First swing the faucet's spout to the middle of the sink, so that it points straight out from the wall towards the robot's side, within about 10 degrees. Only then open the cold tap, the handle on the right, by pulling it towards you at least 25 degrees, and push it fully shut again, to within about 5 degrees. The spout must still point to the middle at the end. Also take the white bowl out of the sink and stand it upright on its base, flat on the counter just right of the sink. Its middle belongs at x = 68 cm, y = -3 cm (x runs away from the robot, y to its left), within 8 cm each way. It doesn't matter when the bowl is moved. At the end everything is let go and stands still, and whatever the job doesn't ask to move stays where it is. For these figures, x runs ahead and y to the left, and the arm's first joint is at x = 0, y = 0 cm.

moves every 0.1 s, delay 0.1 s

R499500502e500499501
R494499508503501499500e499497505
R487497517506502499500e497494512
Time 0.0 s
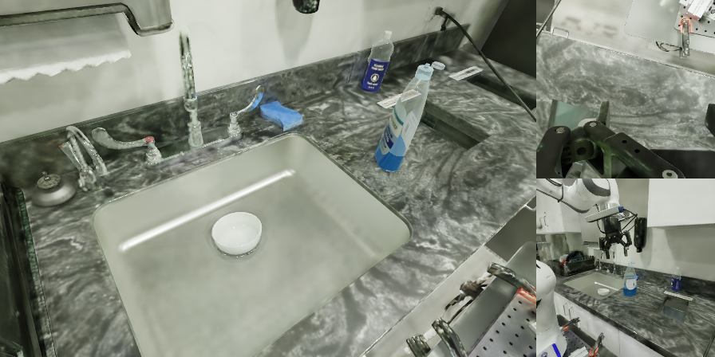C545 R636547356527596505436521426087e669481245

R477495528510504498500e495490519
R466493539514506497500e491486528
R454492548517507497500e487482536
R441492554519507498500e482480543
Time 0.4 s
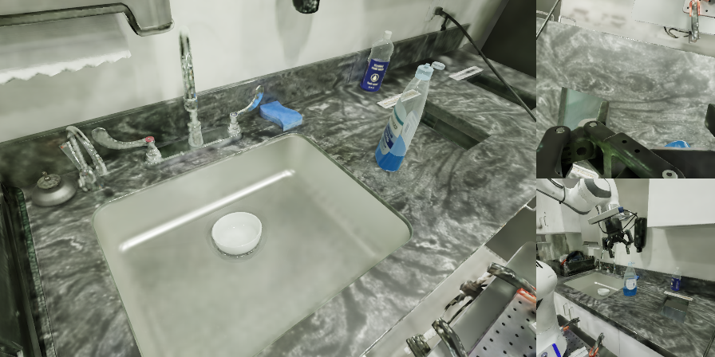C545 R630546362527595512434528431087e668479248

R428492557521507499500e476479548
R415493557523506502500e470480551
R401495554524505505500e465482553
R388498548524504508500e459485553
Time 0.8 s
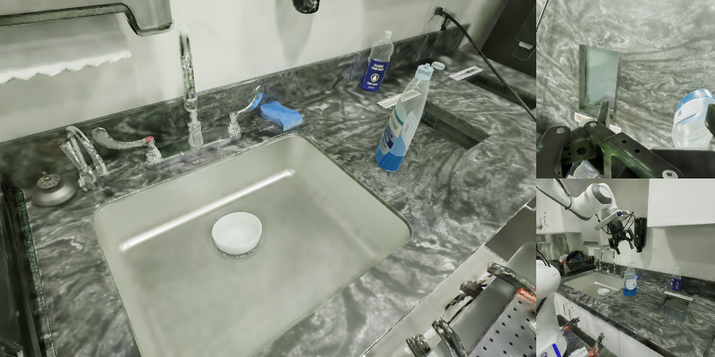C545 R609544377527591531430541441087e663474260

R376502538523503512500e454488552
R365506527521501515500e449491550
R358511514519499518500e444495547
R398509508513500514500e458498533
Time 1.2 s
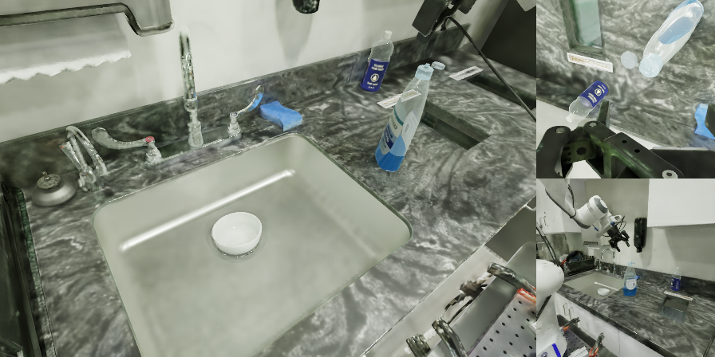C545 R572544386516585551424543452087e651471273

R397512498510499515500e456501529
R391514488509497518500e454504526
R375518473508495522500e449507525
R368526457505494523500e445510523
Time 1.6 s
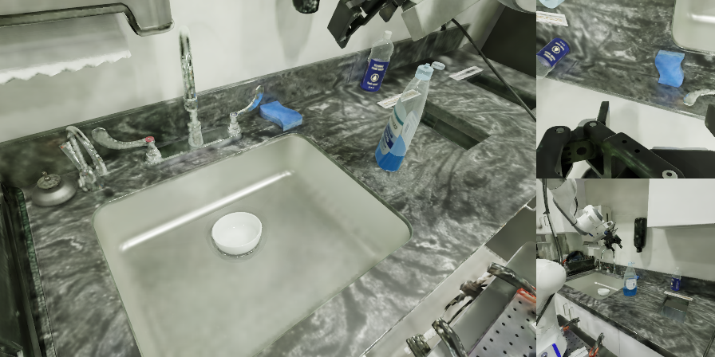C545 R539548383499580560419535453087e639471282

R406522467502496516500e458509518
R413523464500496516500e459510515
R417522460499495517500e461511512
R415523450498494518500e461513509
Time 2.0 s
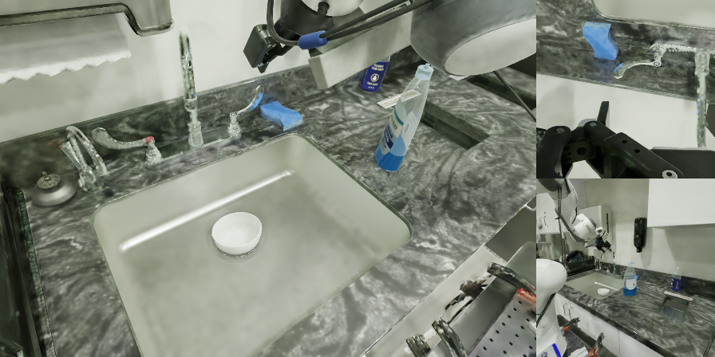C545 R508556369481577561417520448087e626473287

R420526445496494516500e461514506
R433524450496495514500e465513505
R449519462496496511500e472511504
R466512478498498508500e481508503
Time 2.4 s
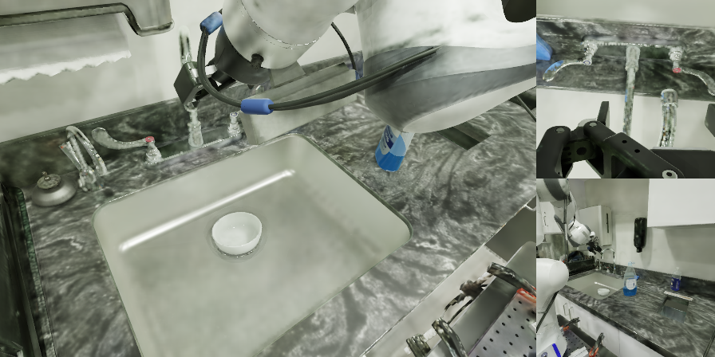C545 R486564351466576556418506442087e616476288

R481505491499499505500e489505502
R490500499500500503500
R494498502
R496498502
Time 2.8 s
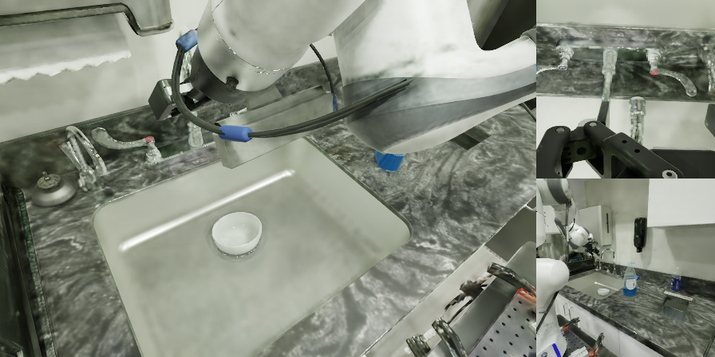C545 R480566346462575554419501441087e612478289

R497499502
R498500501
R498500501
hold
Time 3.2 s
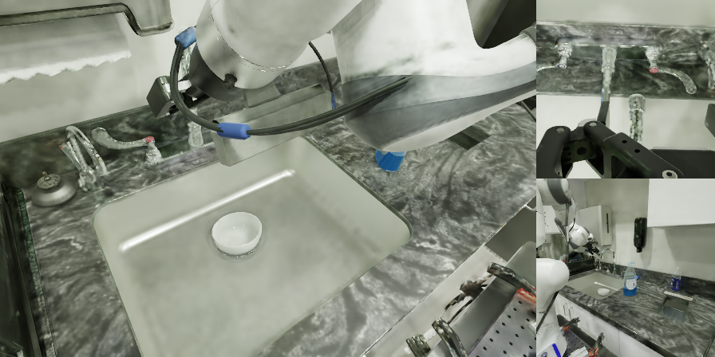C545 R480565347462575554419501441087e612478289

hold
hold
hold
hold
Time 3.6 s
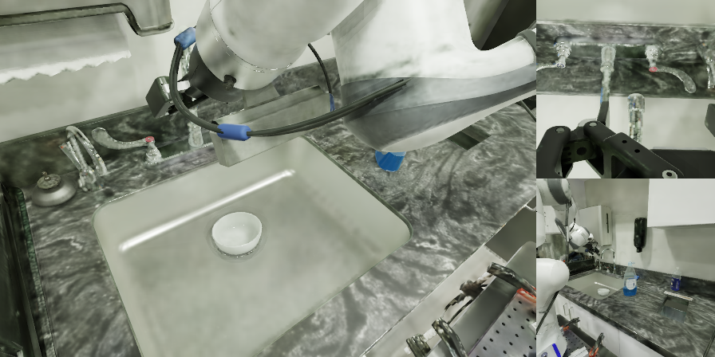C545 R480566347461575554419500441087e611478289

hold
R494504511
R488507522
R482510533
R477513540
R478514544
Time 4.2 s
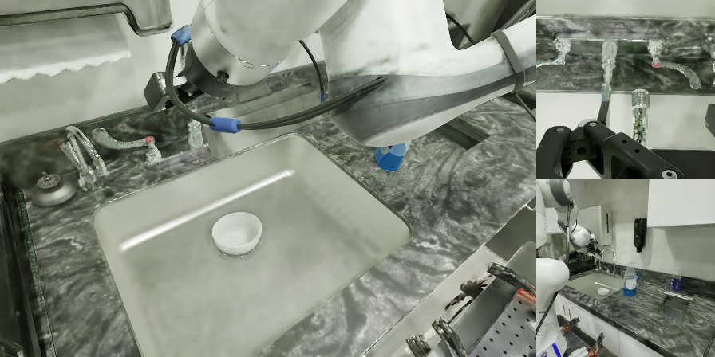C545 R477567352461574555418500443087e608480291

R480514545499499499500
R498511540
R515507534
R530503527
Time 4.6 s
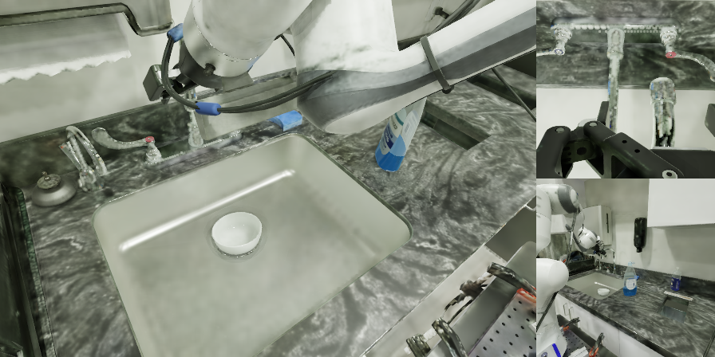C545 R474571365461574556418500443087e603484296

R540500523
R546499518
R550498514
R549497513
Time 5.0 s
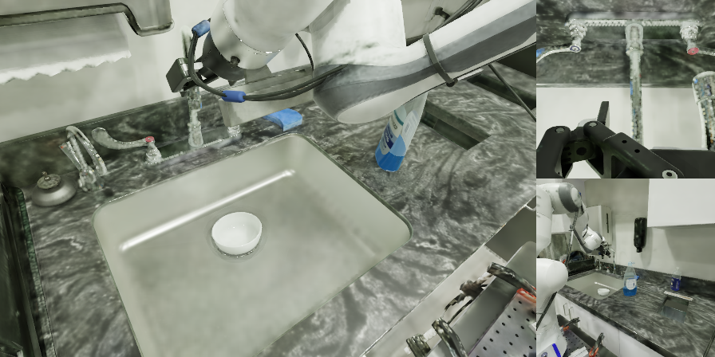C545 R479572373460573555418498442088e605484298

R545497513
R539498504
R533499495
R532502480
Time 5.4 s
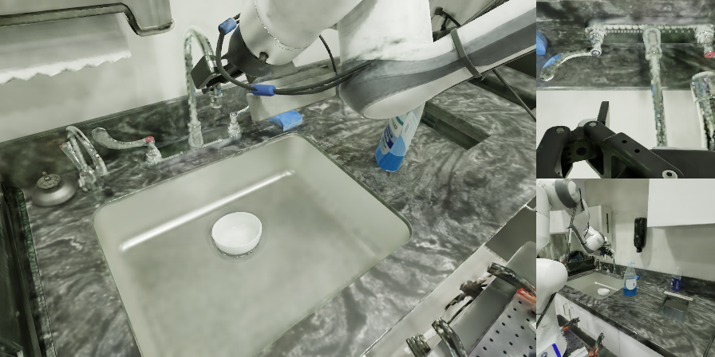C545 R488572376460574554418498442087e610481297

R533504468
R536507458
R537509452498502499500
R536513455496506499500
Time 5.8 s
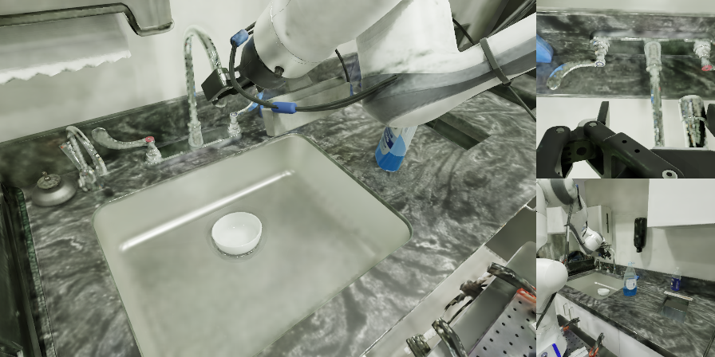C545 R492574369460574554419500441087e613479295

R534518460493511499500
R530524471490516498500
R526529479488520498500
R521533484486523498500
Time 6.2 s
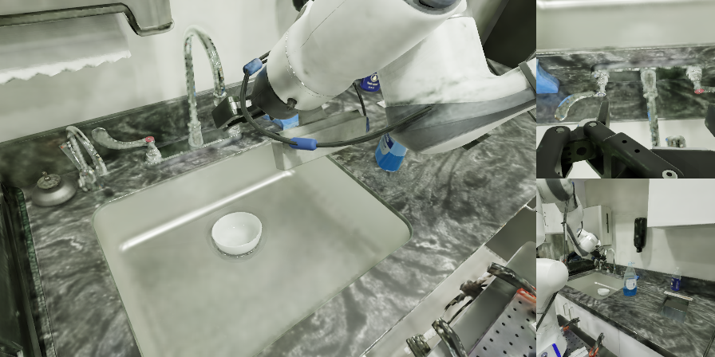C545 R498580359464577552414495449087e615477292

R517536487485524498500
R513539488484524498462
R510541489484524497462
R507540491484524497464
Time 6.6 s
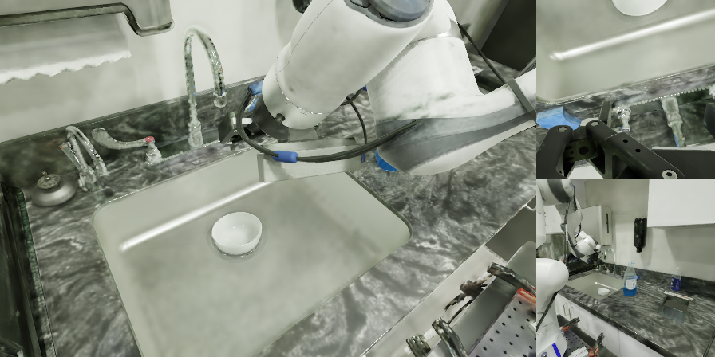C545 R502590355476585547405489470080e613478292

R504540491484524498474
R503539491483524498484
R504540491483524498493
R504539491483524498500
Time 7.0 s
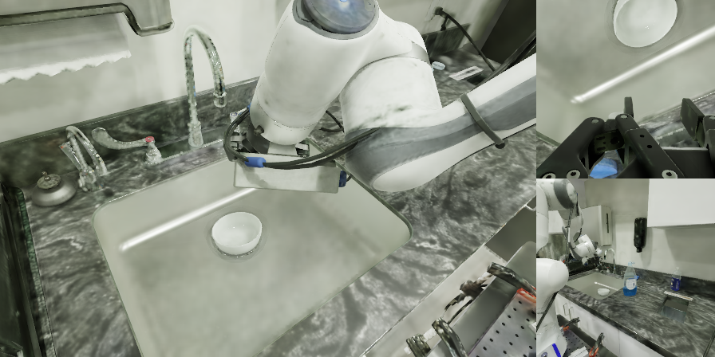C545 R504602353486591538401487495049e606482294

R504539491483524498500
R504539491483524498500
R503539490482524498500
R503539489482524498500
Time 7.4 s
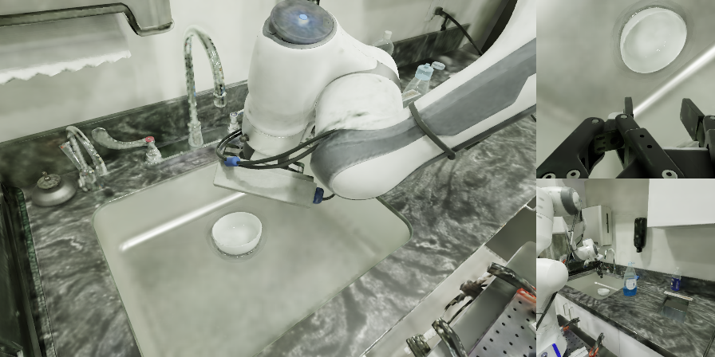C545 R505613352494596527403488519049e600487298

R503538488482524498500
R502527489486518499500
R501524489487516499500
R501521488487515499500
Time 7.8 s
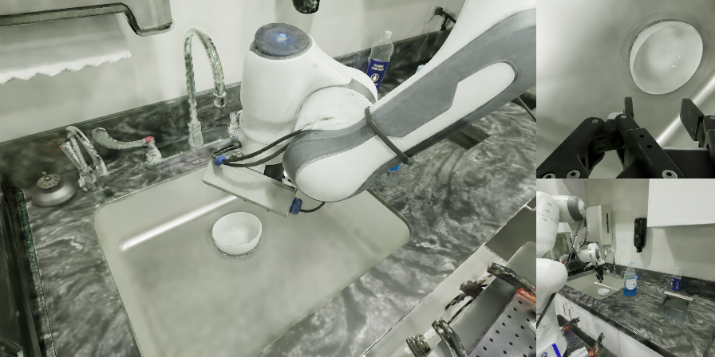C545 R505624351498599515409492540049e595492303

R502519487487514499500
R501514488489511499500
R501512489490509499500
R501510488490508499500
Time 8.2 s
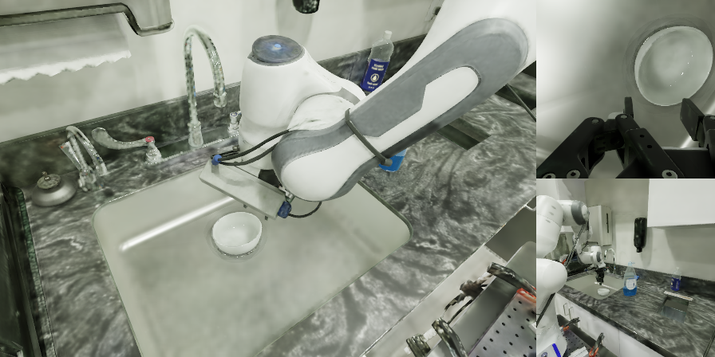C545 R506629351499600508414495551049e593495305

R502509488490508499500
R502509488491508499500
R502506489492507498500
R502506488492507498500
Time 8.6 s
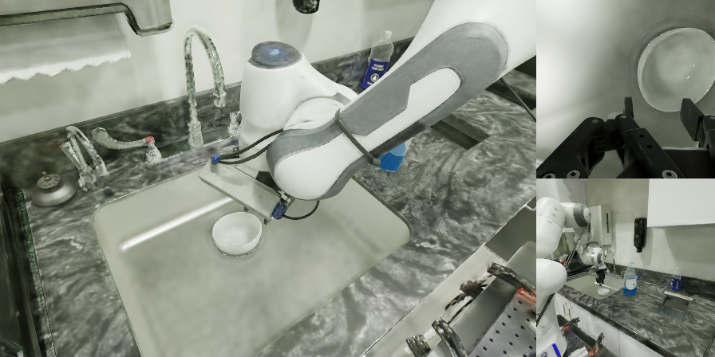C545 R506633350499600504417497556049e592497307

R501507487491507499500
R501505488492505499500
R501502489493504499500
R501500489494503499500
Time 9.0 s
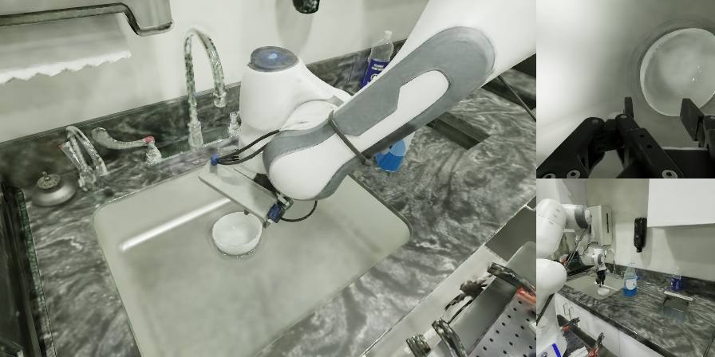C545 R506635350500600501420499560049e591498308

R501498488494502499500
R501498488494502499500
R502498488494502499500
R502498491495501500500
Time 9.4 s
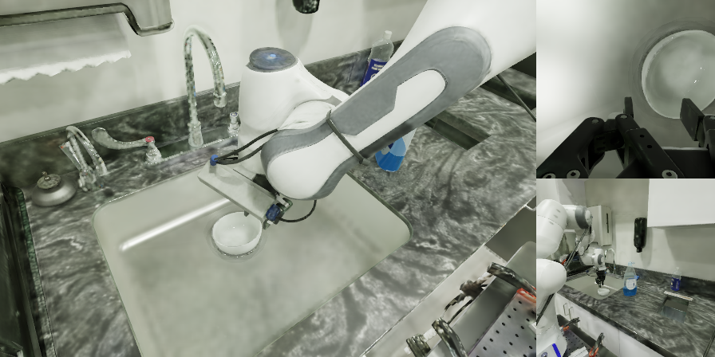C545 R506635349500600499421501561049e591499309

R502498495
R502498498
R502499499
R501499500
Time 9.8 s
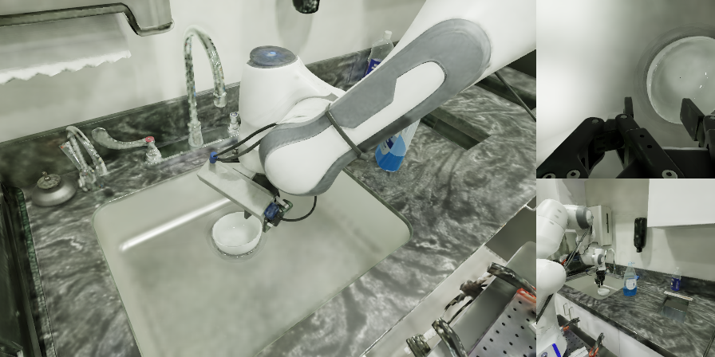C545 R506635347500600495422503563049e592499310

hold
hold
hold
hold
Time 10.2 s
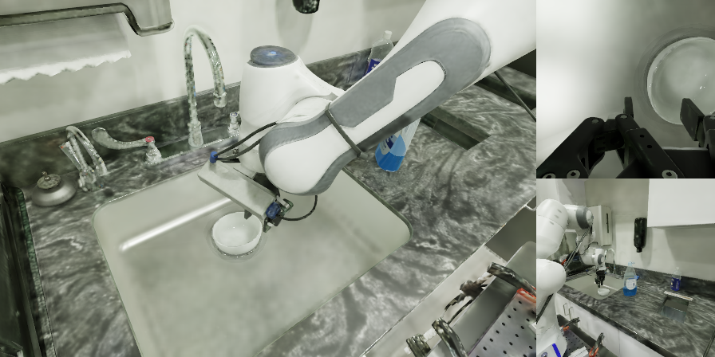C545 R506635347500600495421503562049e592499310

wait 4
R500510500
R500522500499500499500
R500535499498500499500
R499547500
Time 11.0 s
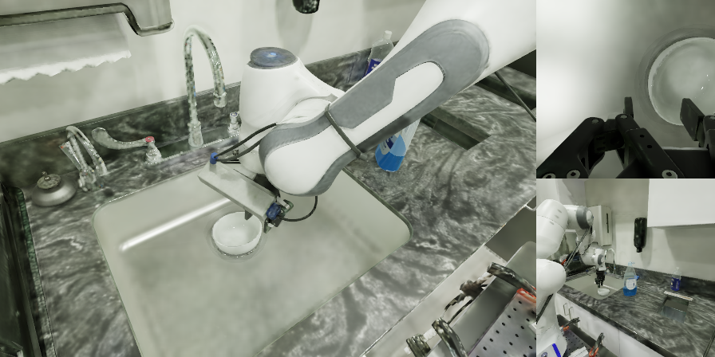C545 R507636347501600495421504561049e591500310

R496551501
R492551503499501501500
R491544504
R490536505
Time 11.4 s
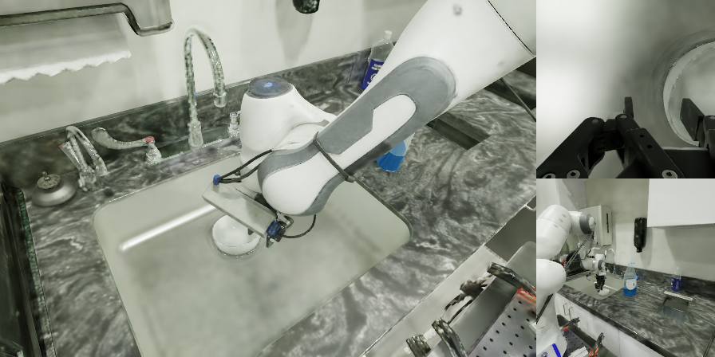C545 R508648345503600492421507561049e588505313

R491526505501500502460
R491519505501500502460
R492513505502500502460
R492510505502500502464
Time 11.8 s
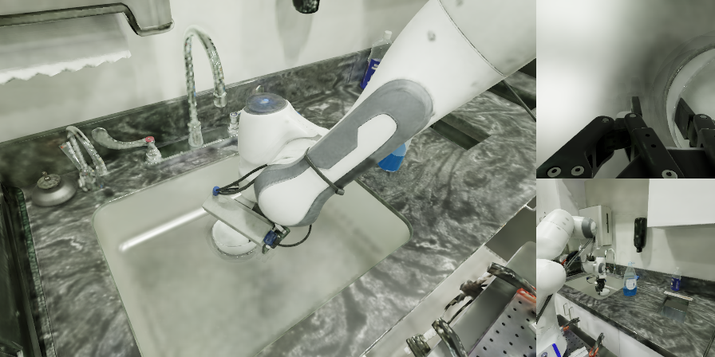C545 R508654345503600491422508562031e585510314

R494509504502500502474
R496510503501500502483
R497510502501500501493
R499512500501500501495
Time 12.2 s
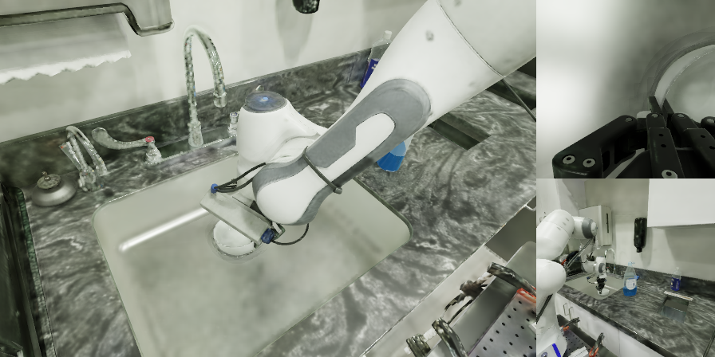C545 R506653346502600492422506562005e585510314

R499512500501500500495
R500511500501500500495
R503496496
R506482493
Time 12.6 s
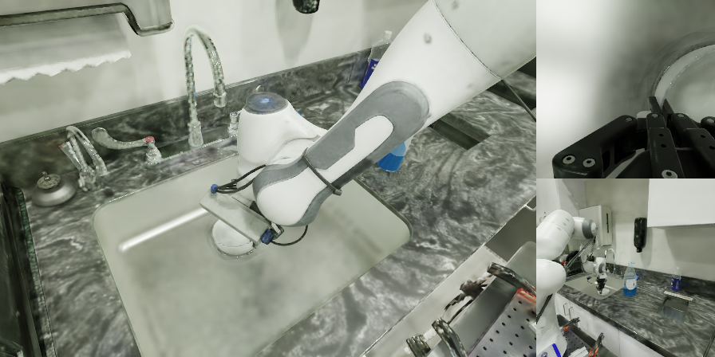C545 R505654347500600493422505562005e585510314

R511461495501502499495
R517441496502504500495
R526425505504509501495
R524432505504509501495
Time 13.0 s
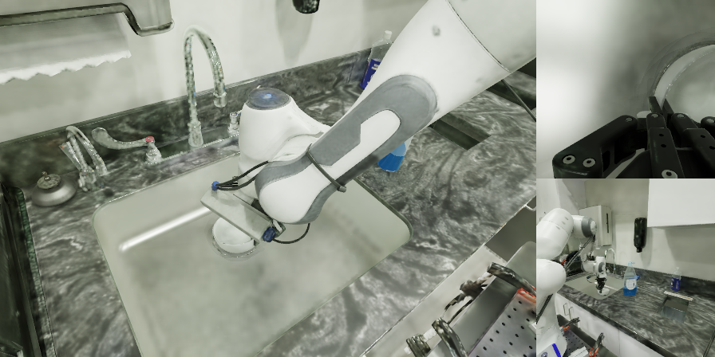C545 R506650347500600493422504562005e587507313

R532430513505513501495
R538434521506517501495
R543433529507521502495
R546431534508523503495
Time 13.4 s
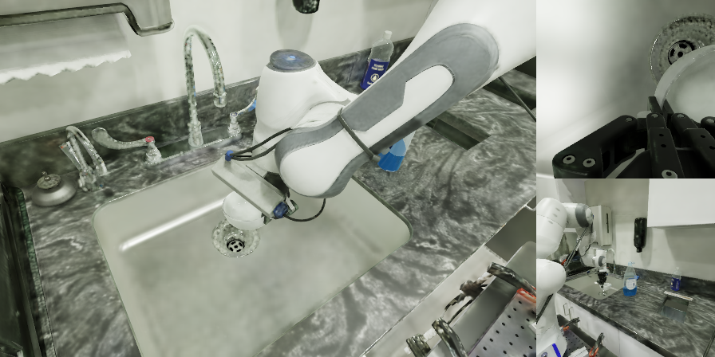C545 R512635352497600499429499570005e594496309

R546429535509523504495
R545429534510523505495
R544430533511523505495
R540436530511522505495
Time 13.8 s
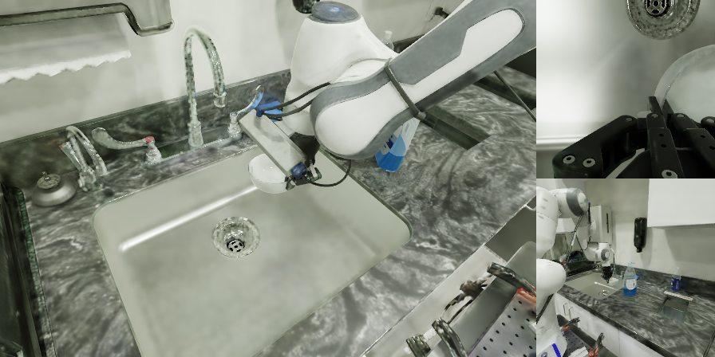C545 R523620365496600506445492583005e604487305

R535441526510520505495
R524456515508514504495
R514469505506508503495
R507479499504505503495
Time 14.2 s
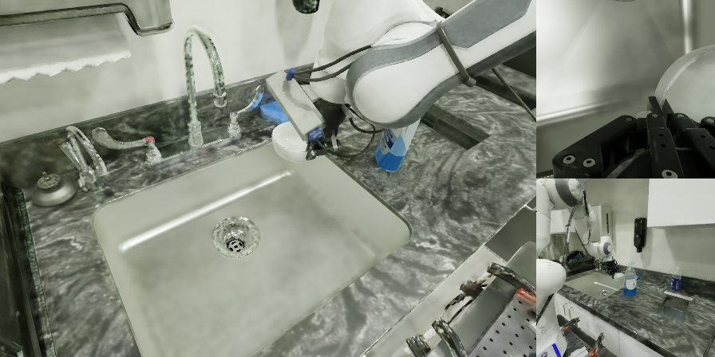C545 R532608373494599514460485590005e612481301

R503484497503503502495
R502484498503503502495
R502483499503502502495
R502484500503502502495
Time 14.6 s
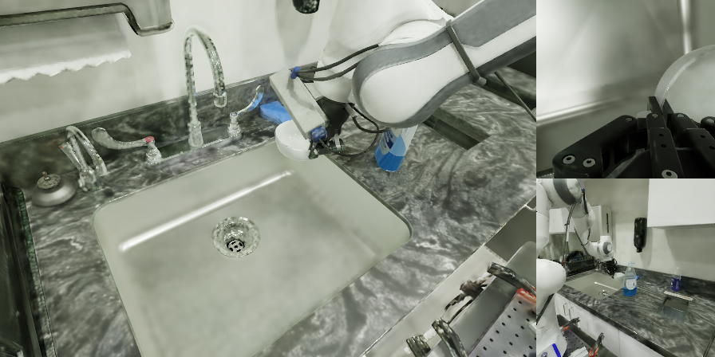C545 R533607373494599515462484591005e614480300

R503487499
R503493499
R502498500
hold
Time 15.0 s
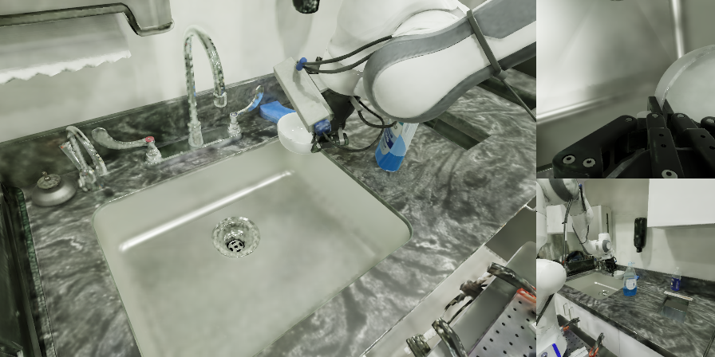C545 R533602373493598518464481591005e617478298

R499503501
R498503502
R498502502
R498502502
R498502502
R498502502
R498502502
R498502502
R498502502
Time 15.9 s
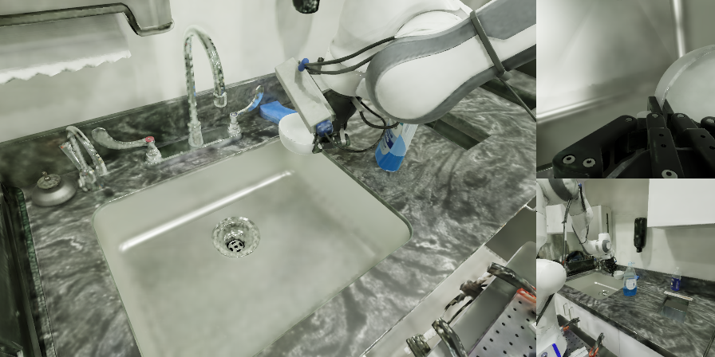C545 R534603372493598518464481591005e617478298

R498501502
R498500502
R498499502
hold
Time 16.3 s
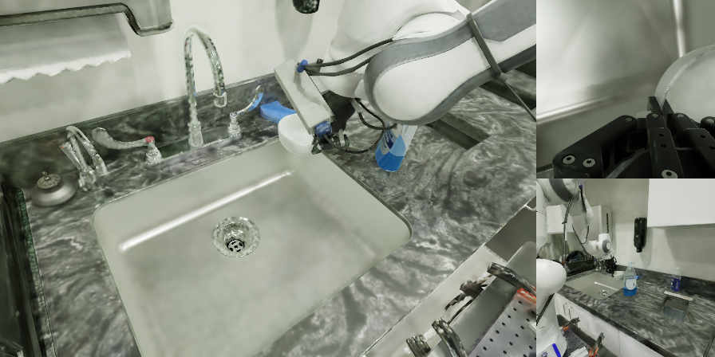C545 R534603373493598518464481591005e616478298

hold
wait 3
R505500506500504500495
R510501514500508500495
R516501524500513500495
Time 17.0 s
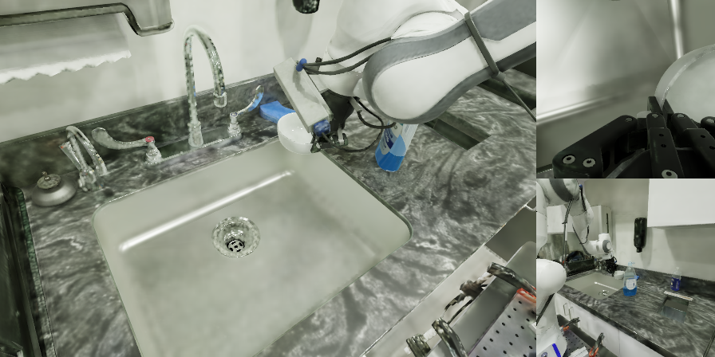C545 R534603374493598518465481592005e616478299

R519501531500517500495
R522501537500520500495
R523502539500522500495
R524502539499522499495
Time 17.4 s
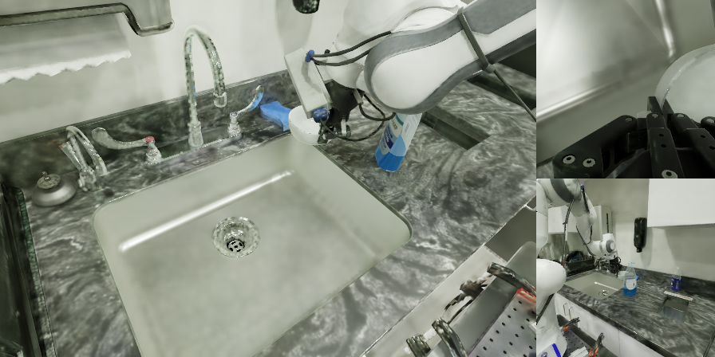C545 R539603383494598520480479596005e616479301

R524502539499523499495
R522504536499521499495
R520506534499520500495
R516513528499517500495
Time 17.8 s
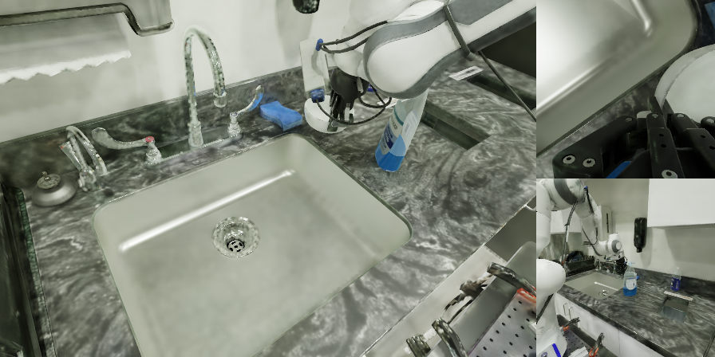C545 R546604395499598521500479598005e614481304

R513518523498514500495
R508525515498511500495
R503529511498508500495
R499527506498505501495
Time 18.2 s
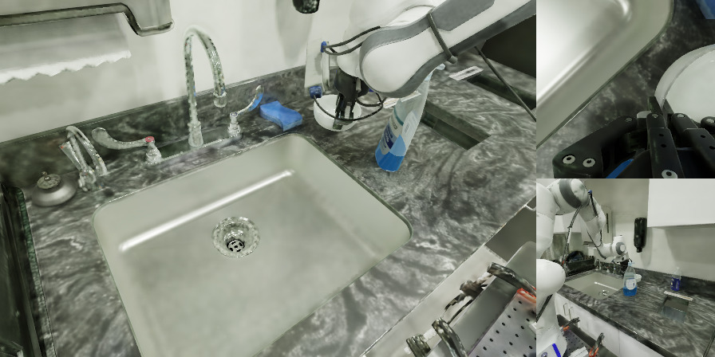C545 R551608402503598522512478597005e611484308

R497523504499504502495
R496515503499503503495
R497507502499503503495
R497502501499502503495
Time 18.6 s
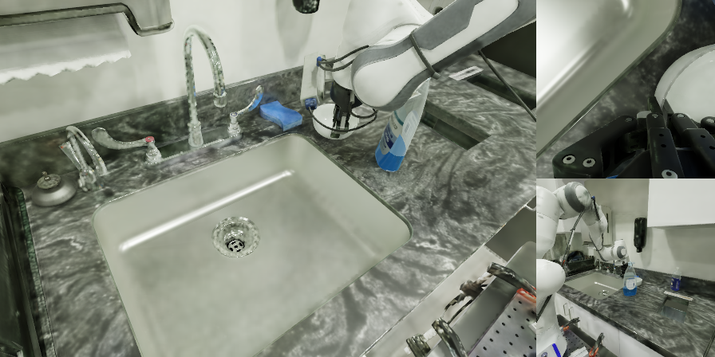C545 R551615403504598521513479597005e608487311

R497500501499502503495
R498500500499502503495
R498501499499502503495
R498500499499501502540
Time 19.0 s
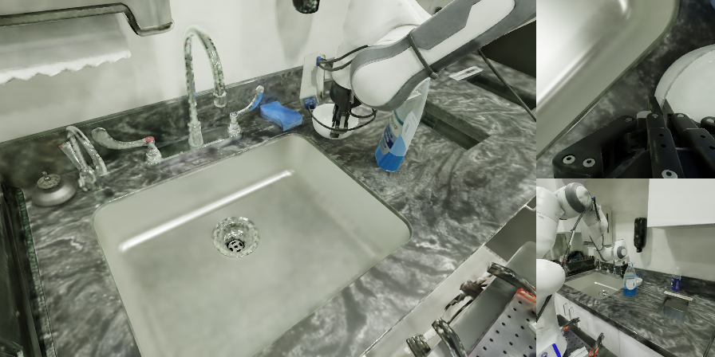C545 R551615404503598521515479597005e608487311

R498500498499500501540
R499500498499500501540
R499500497499499500532
R500489495499499500523
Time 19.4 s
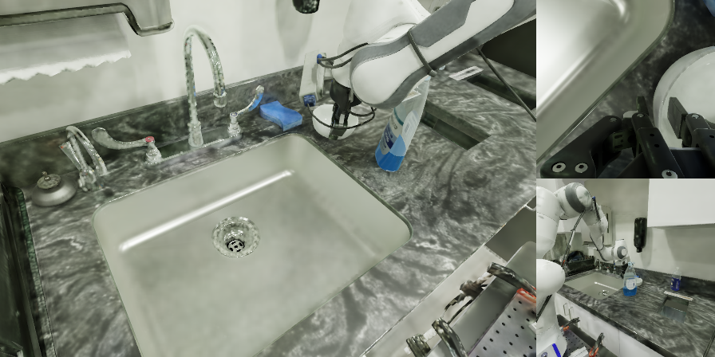C545 R550615404502598521516479596031e608487311

R500478493500499500514
R499462489500498500505
R499448485
R492448487500493498500
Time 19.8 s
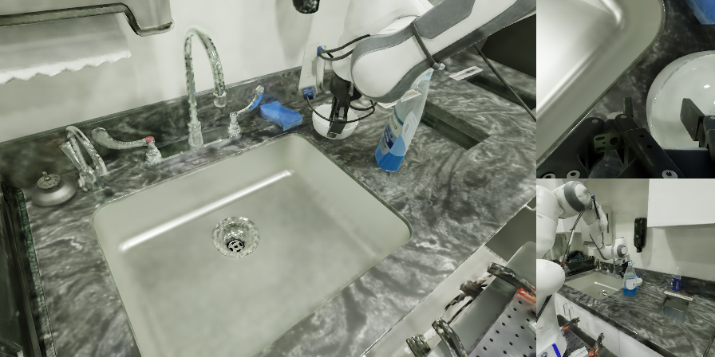C545 R548610405500598522517478596049e609486310

R485452490502488497500
R477466498503483497500
R473479504505481496500
R470489510505479496500
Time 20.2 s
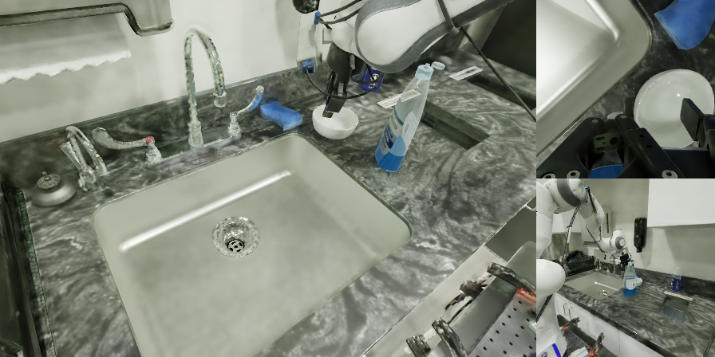C545 R541596404495597525508476597049e613482306

R468494514506478496500
R464497518507478496500
R462498521507478497500
R461498523508478497500
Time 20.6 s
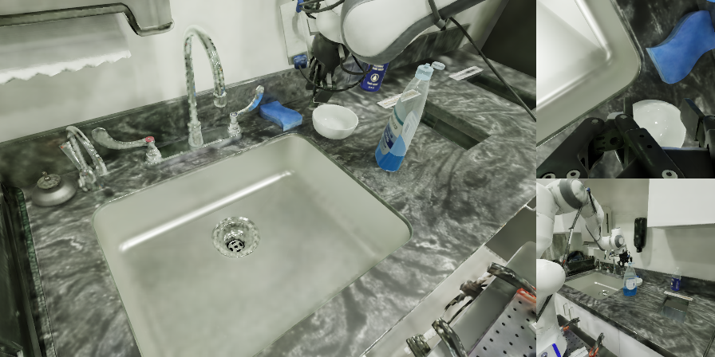C545 R531592406490595528489471595049e611484307

R460498524508477497500
R462498524508478498500
R466499521507480498500
R472500518506483498500
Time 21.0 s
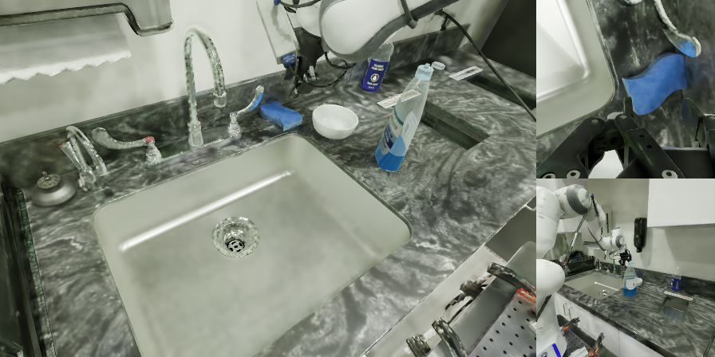C545 R519589412484593533470464588049e607488311

R476501515505486498500
R480502512504488498500
R483503510503490498500
R486503508503491498500
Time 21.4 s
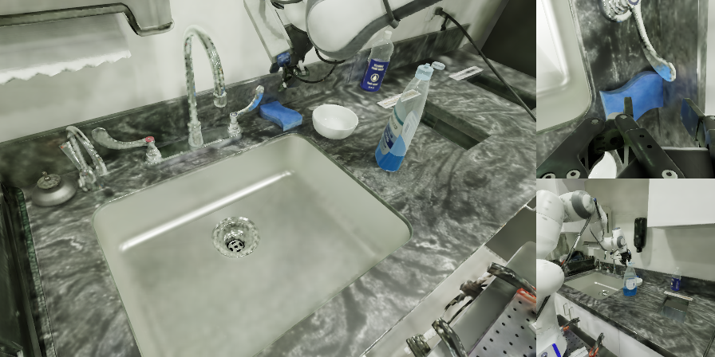C545 R512588415479592535460460582049e604491314

R488503507502492498500
R492504505502494498500
R492504504501494498500
R492505504501494498500
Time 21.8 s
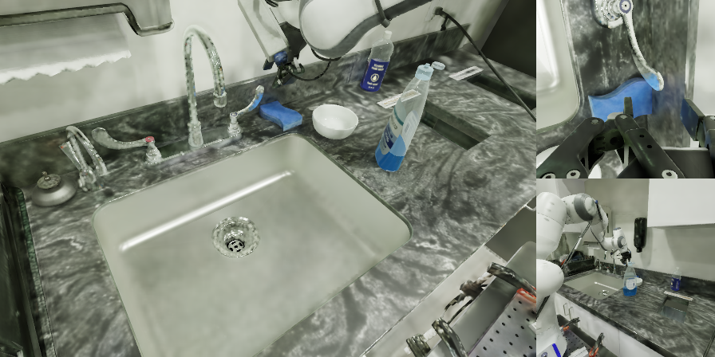C545 R509587417477591535456458579049e603493316

R491504504501493498500
R493505503501495498500
R495505502501496498500
R497506501500497498500
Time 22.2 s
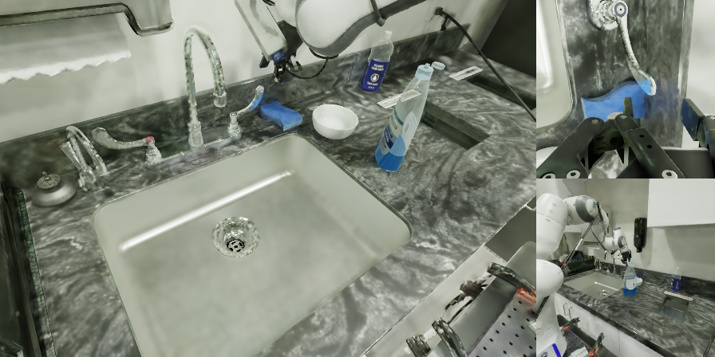C545 R507587418476590535453457577049e603494317

R498506500500497498500
R499506499500497498500
R500506499500497498500
R500505499
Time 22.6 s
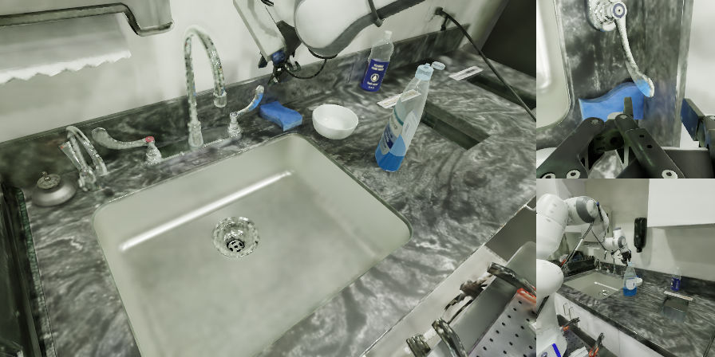C545 R506587419476590535452457576049e602494317

R500504499
R500502500
hold
hold
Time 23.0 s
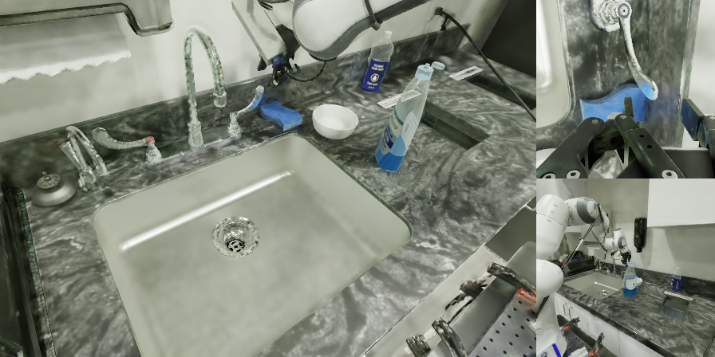C545 R506589418476591535450458575049e602495317

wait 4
R498510502
R496520506
R493529510
R490535514
R489531515
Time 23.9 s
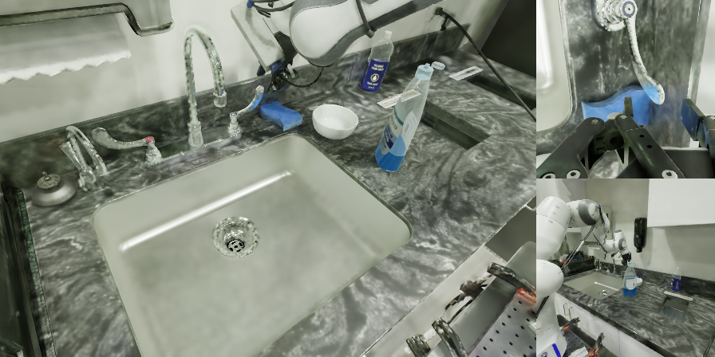C545 R506593419478591534449459576049e600497319

R488527515
R494517506502500502477
R500509497502500502477
R507503485502500502480
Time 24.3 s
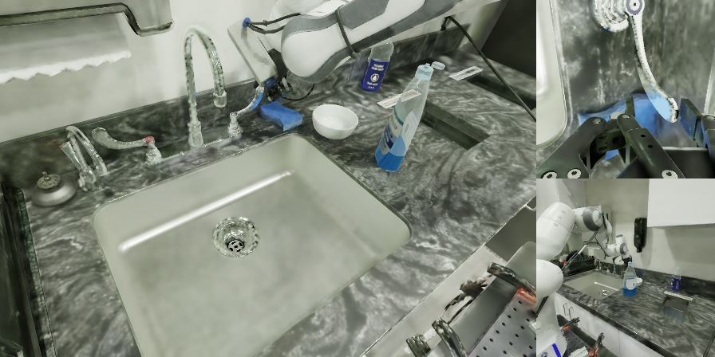C545 R504602422478591534449459576041e597503322

R514499476501500501490
R518501463
R521501454
R518501450
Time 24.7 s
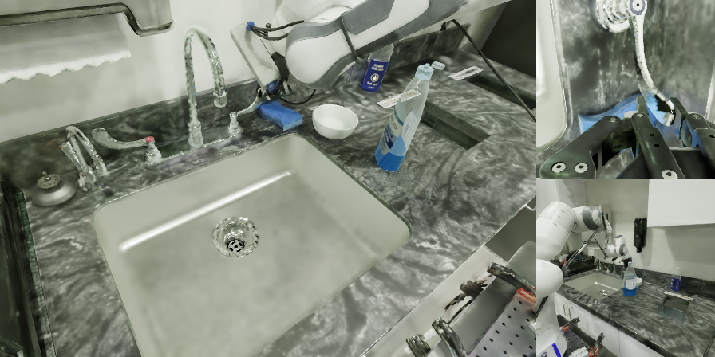C545 R505602421475590535449457575026e598501321

R515501449
R512501456
R511501464
R511501475
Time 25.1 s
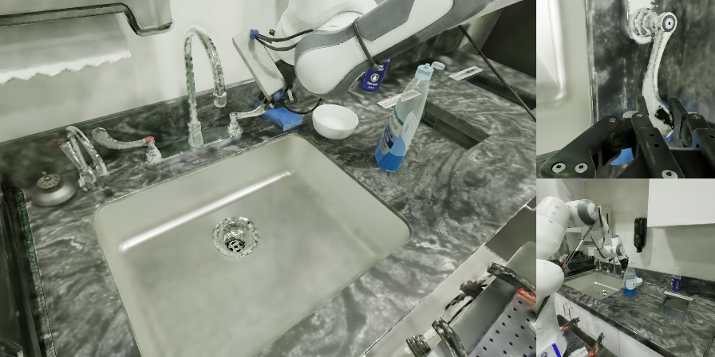C545 R506602412476591534448458574026e600496317

R511501483
R511501497500503500500
R510501507500503500500
R507501517500503500500
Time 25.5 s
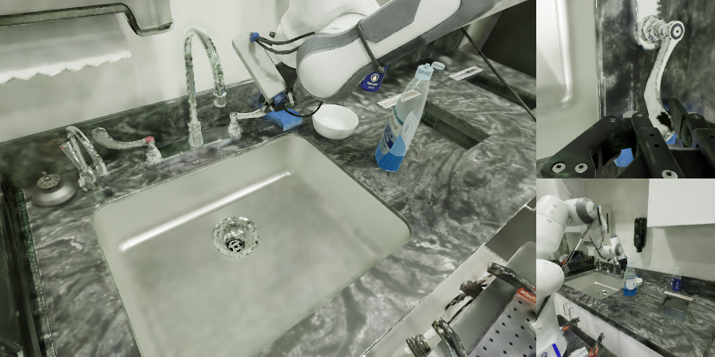C545 R507602409476591534448458574026e600495316

R504501526500503500500
R497502530
R491502528
R489502523
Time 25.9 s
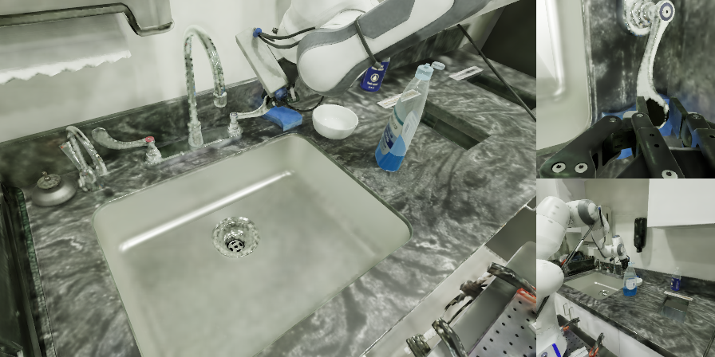C545 R508602415476591535450458575026e600497318

R487501520
R486501518
R486501515
R488500512
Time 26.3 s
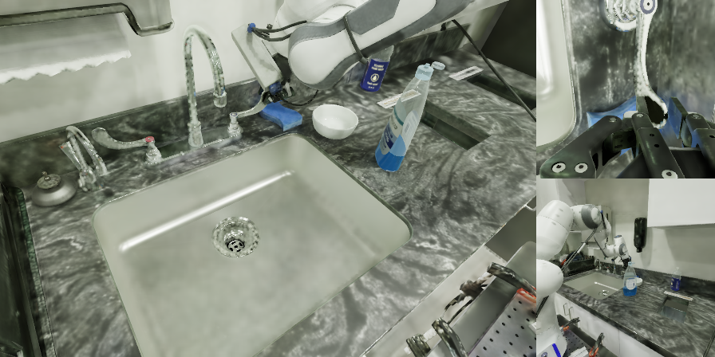C545 R506602420477591535449458576026e598501321

R488500511
R488500510
R488500509
R488500508
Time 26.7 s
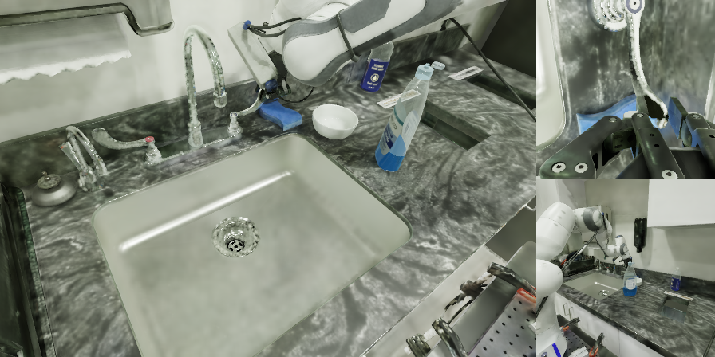C545 R504602422478591535449459576026e597503323

R489500506
R490500505
R491500504
R492500502
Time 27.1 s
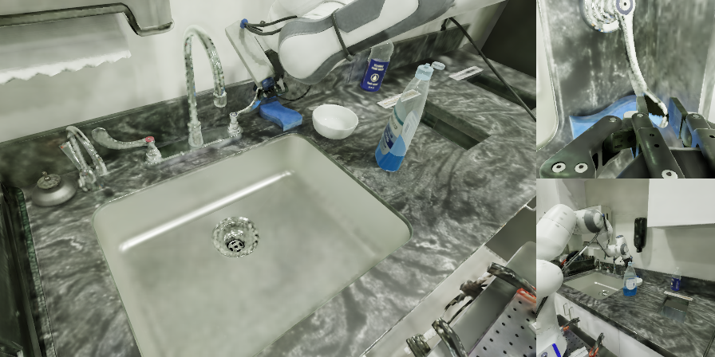C545 R503602424478591535449458576026e596505324

R493500502
R494500501
R494500501
R494500500
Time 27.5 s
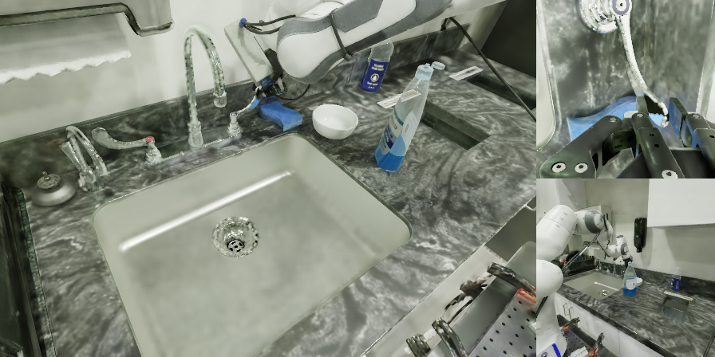C545 R502602425477591535450458576026e596506324

R495500499
R496500499
R497500498
R498500497
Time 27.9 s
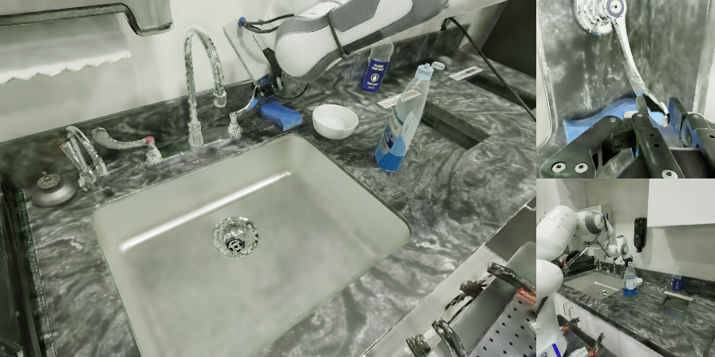C545 R501602425477591535450458576026e596506324

R499500497
hold
R502500500
R504500501
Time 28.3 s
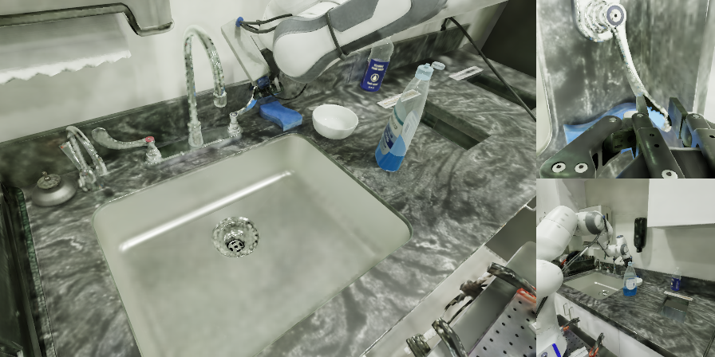C545 R500602424476591534450458576026e595507324

R504500501
R504500501
R504500501
R505498498501500499514
R507496496501500499514
R509481493501500499512
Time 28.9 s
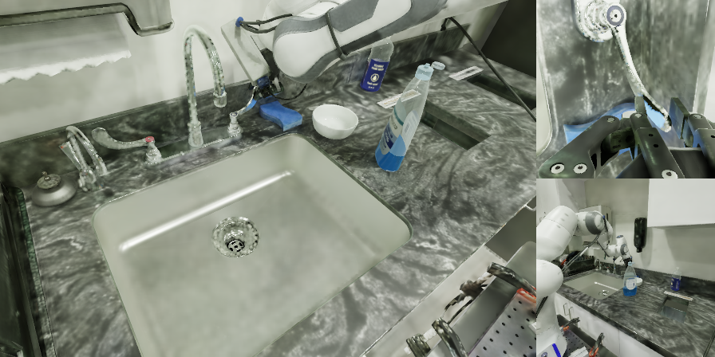C545 R500602424476591534450458576033e596506324

R512466490
R521452477501500499540
R532444464500500498540
R544445449499500497540
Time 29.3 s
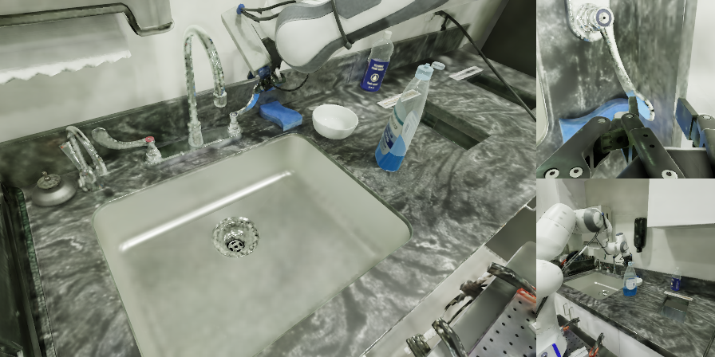C545 R500594424474590536451456575045e598502322

R540461455499501497539
R546467450499501497530
R538481462499501497520
R530490472499501497511
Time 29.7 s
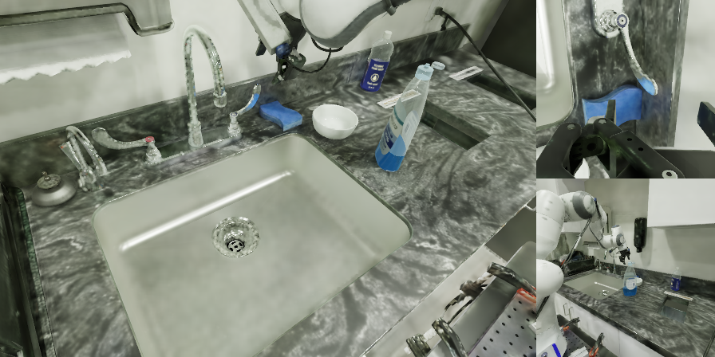C545 R507581414474590535450457575081e605490314

R522496482
R516499489
R512500493
R510499494
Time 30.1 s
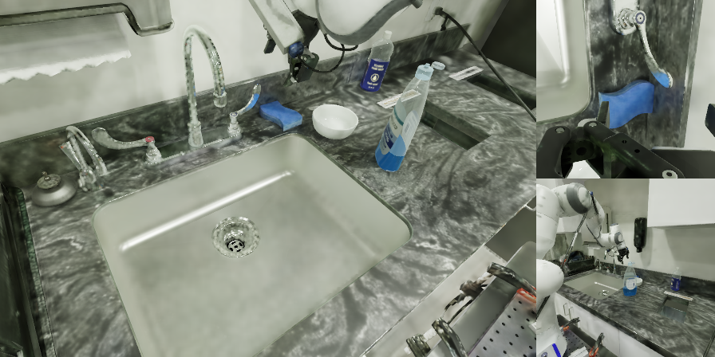C545 R511580409475591534449458575088e609486310

R508497496
R506496496
R503497498
R501499499
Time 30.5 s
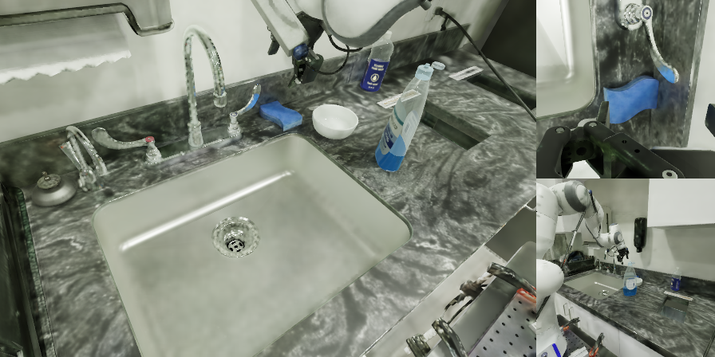C545 R513580408477591534449458575088e610485309

hold
R499501501
R499501502
R498501502
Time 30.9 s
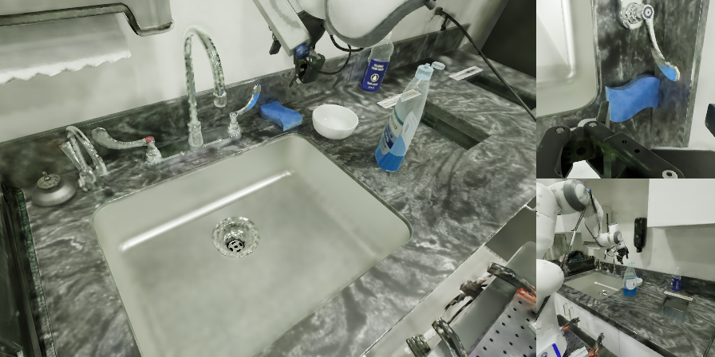C545 R514579408477591535450458576088e610484308

R498501502
R498501502
R498501502
R498501502
R498501502
R498501502
R498501502
R498501502
R498501502
R498500502
R498500502
R498500501
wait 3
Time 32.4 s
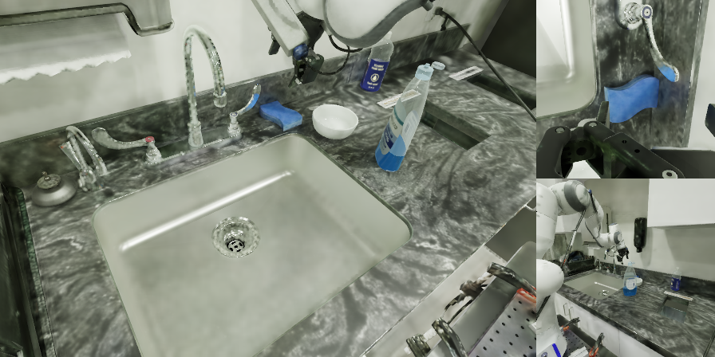C545 R513580408477591535450458576088e610485309

done
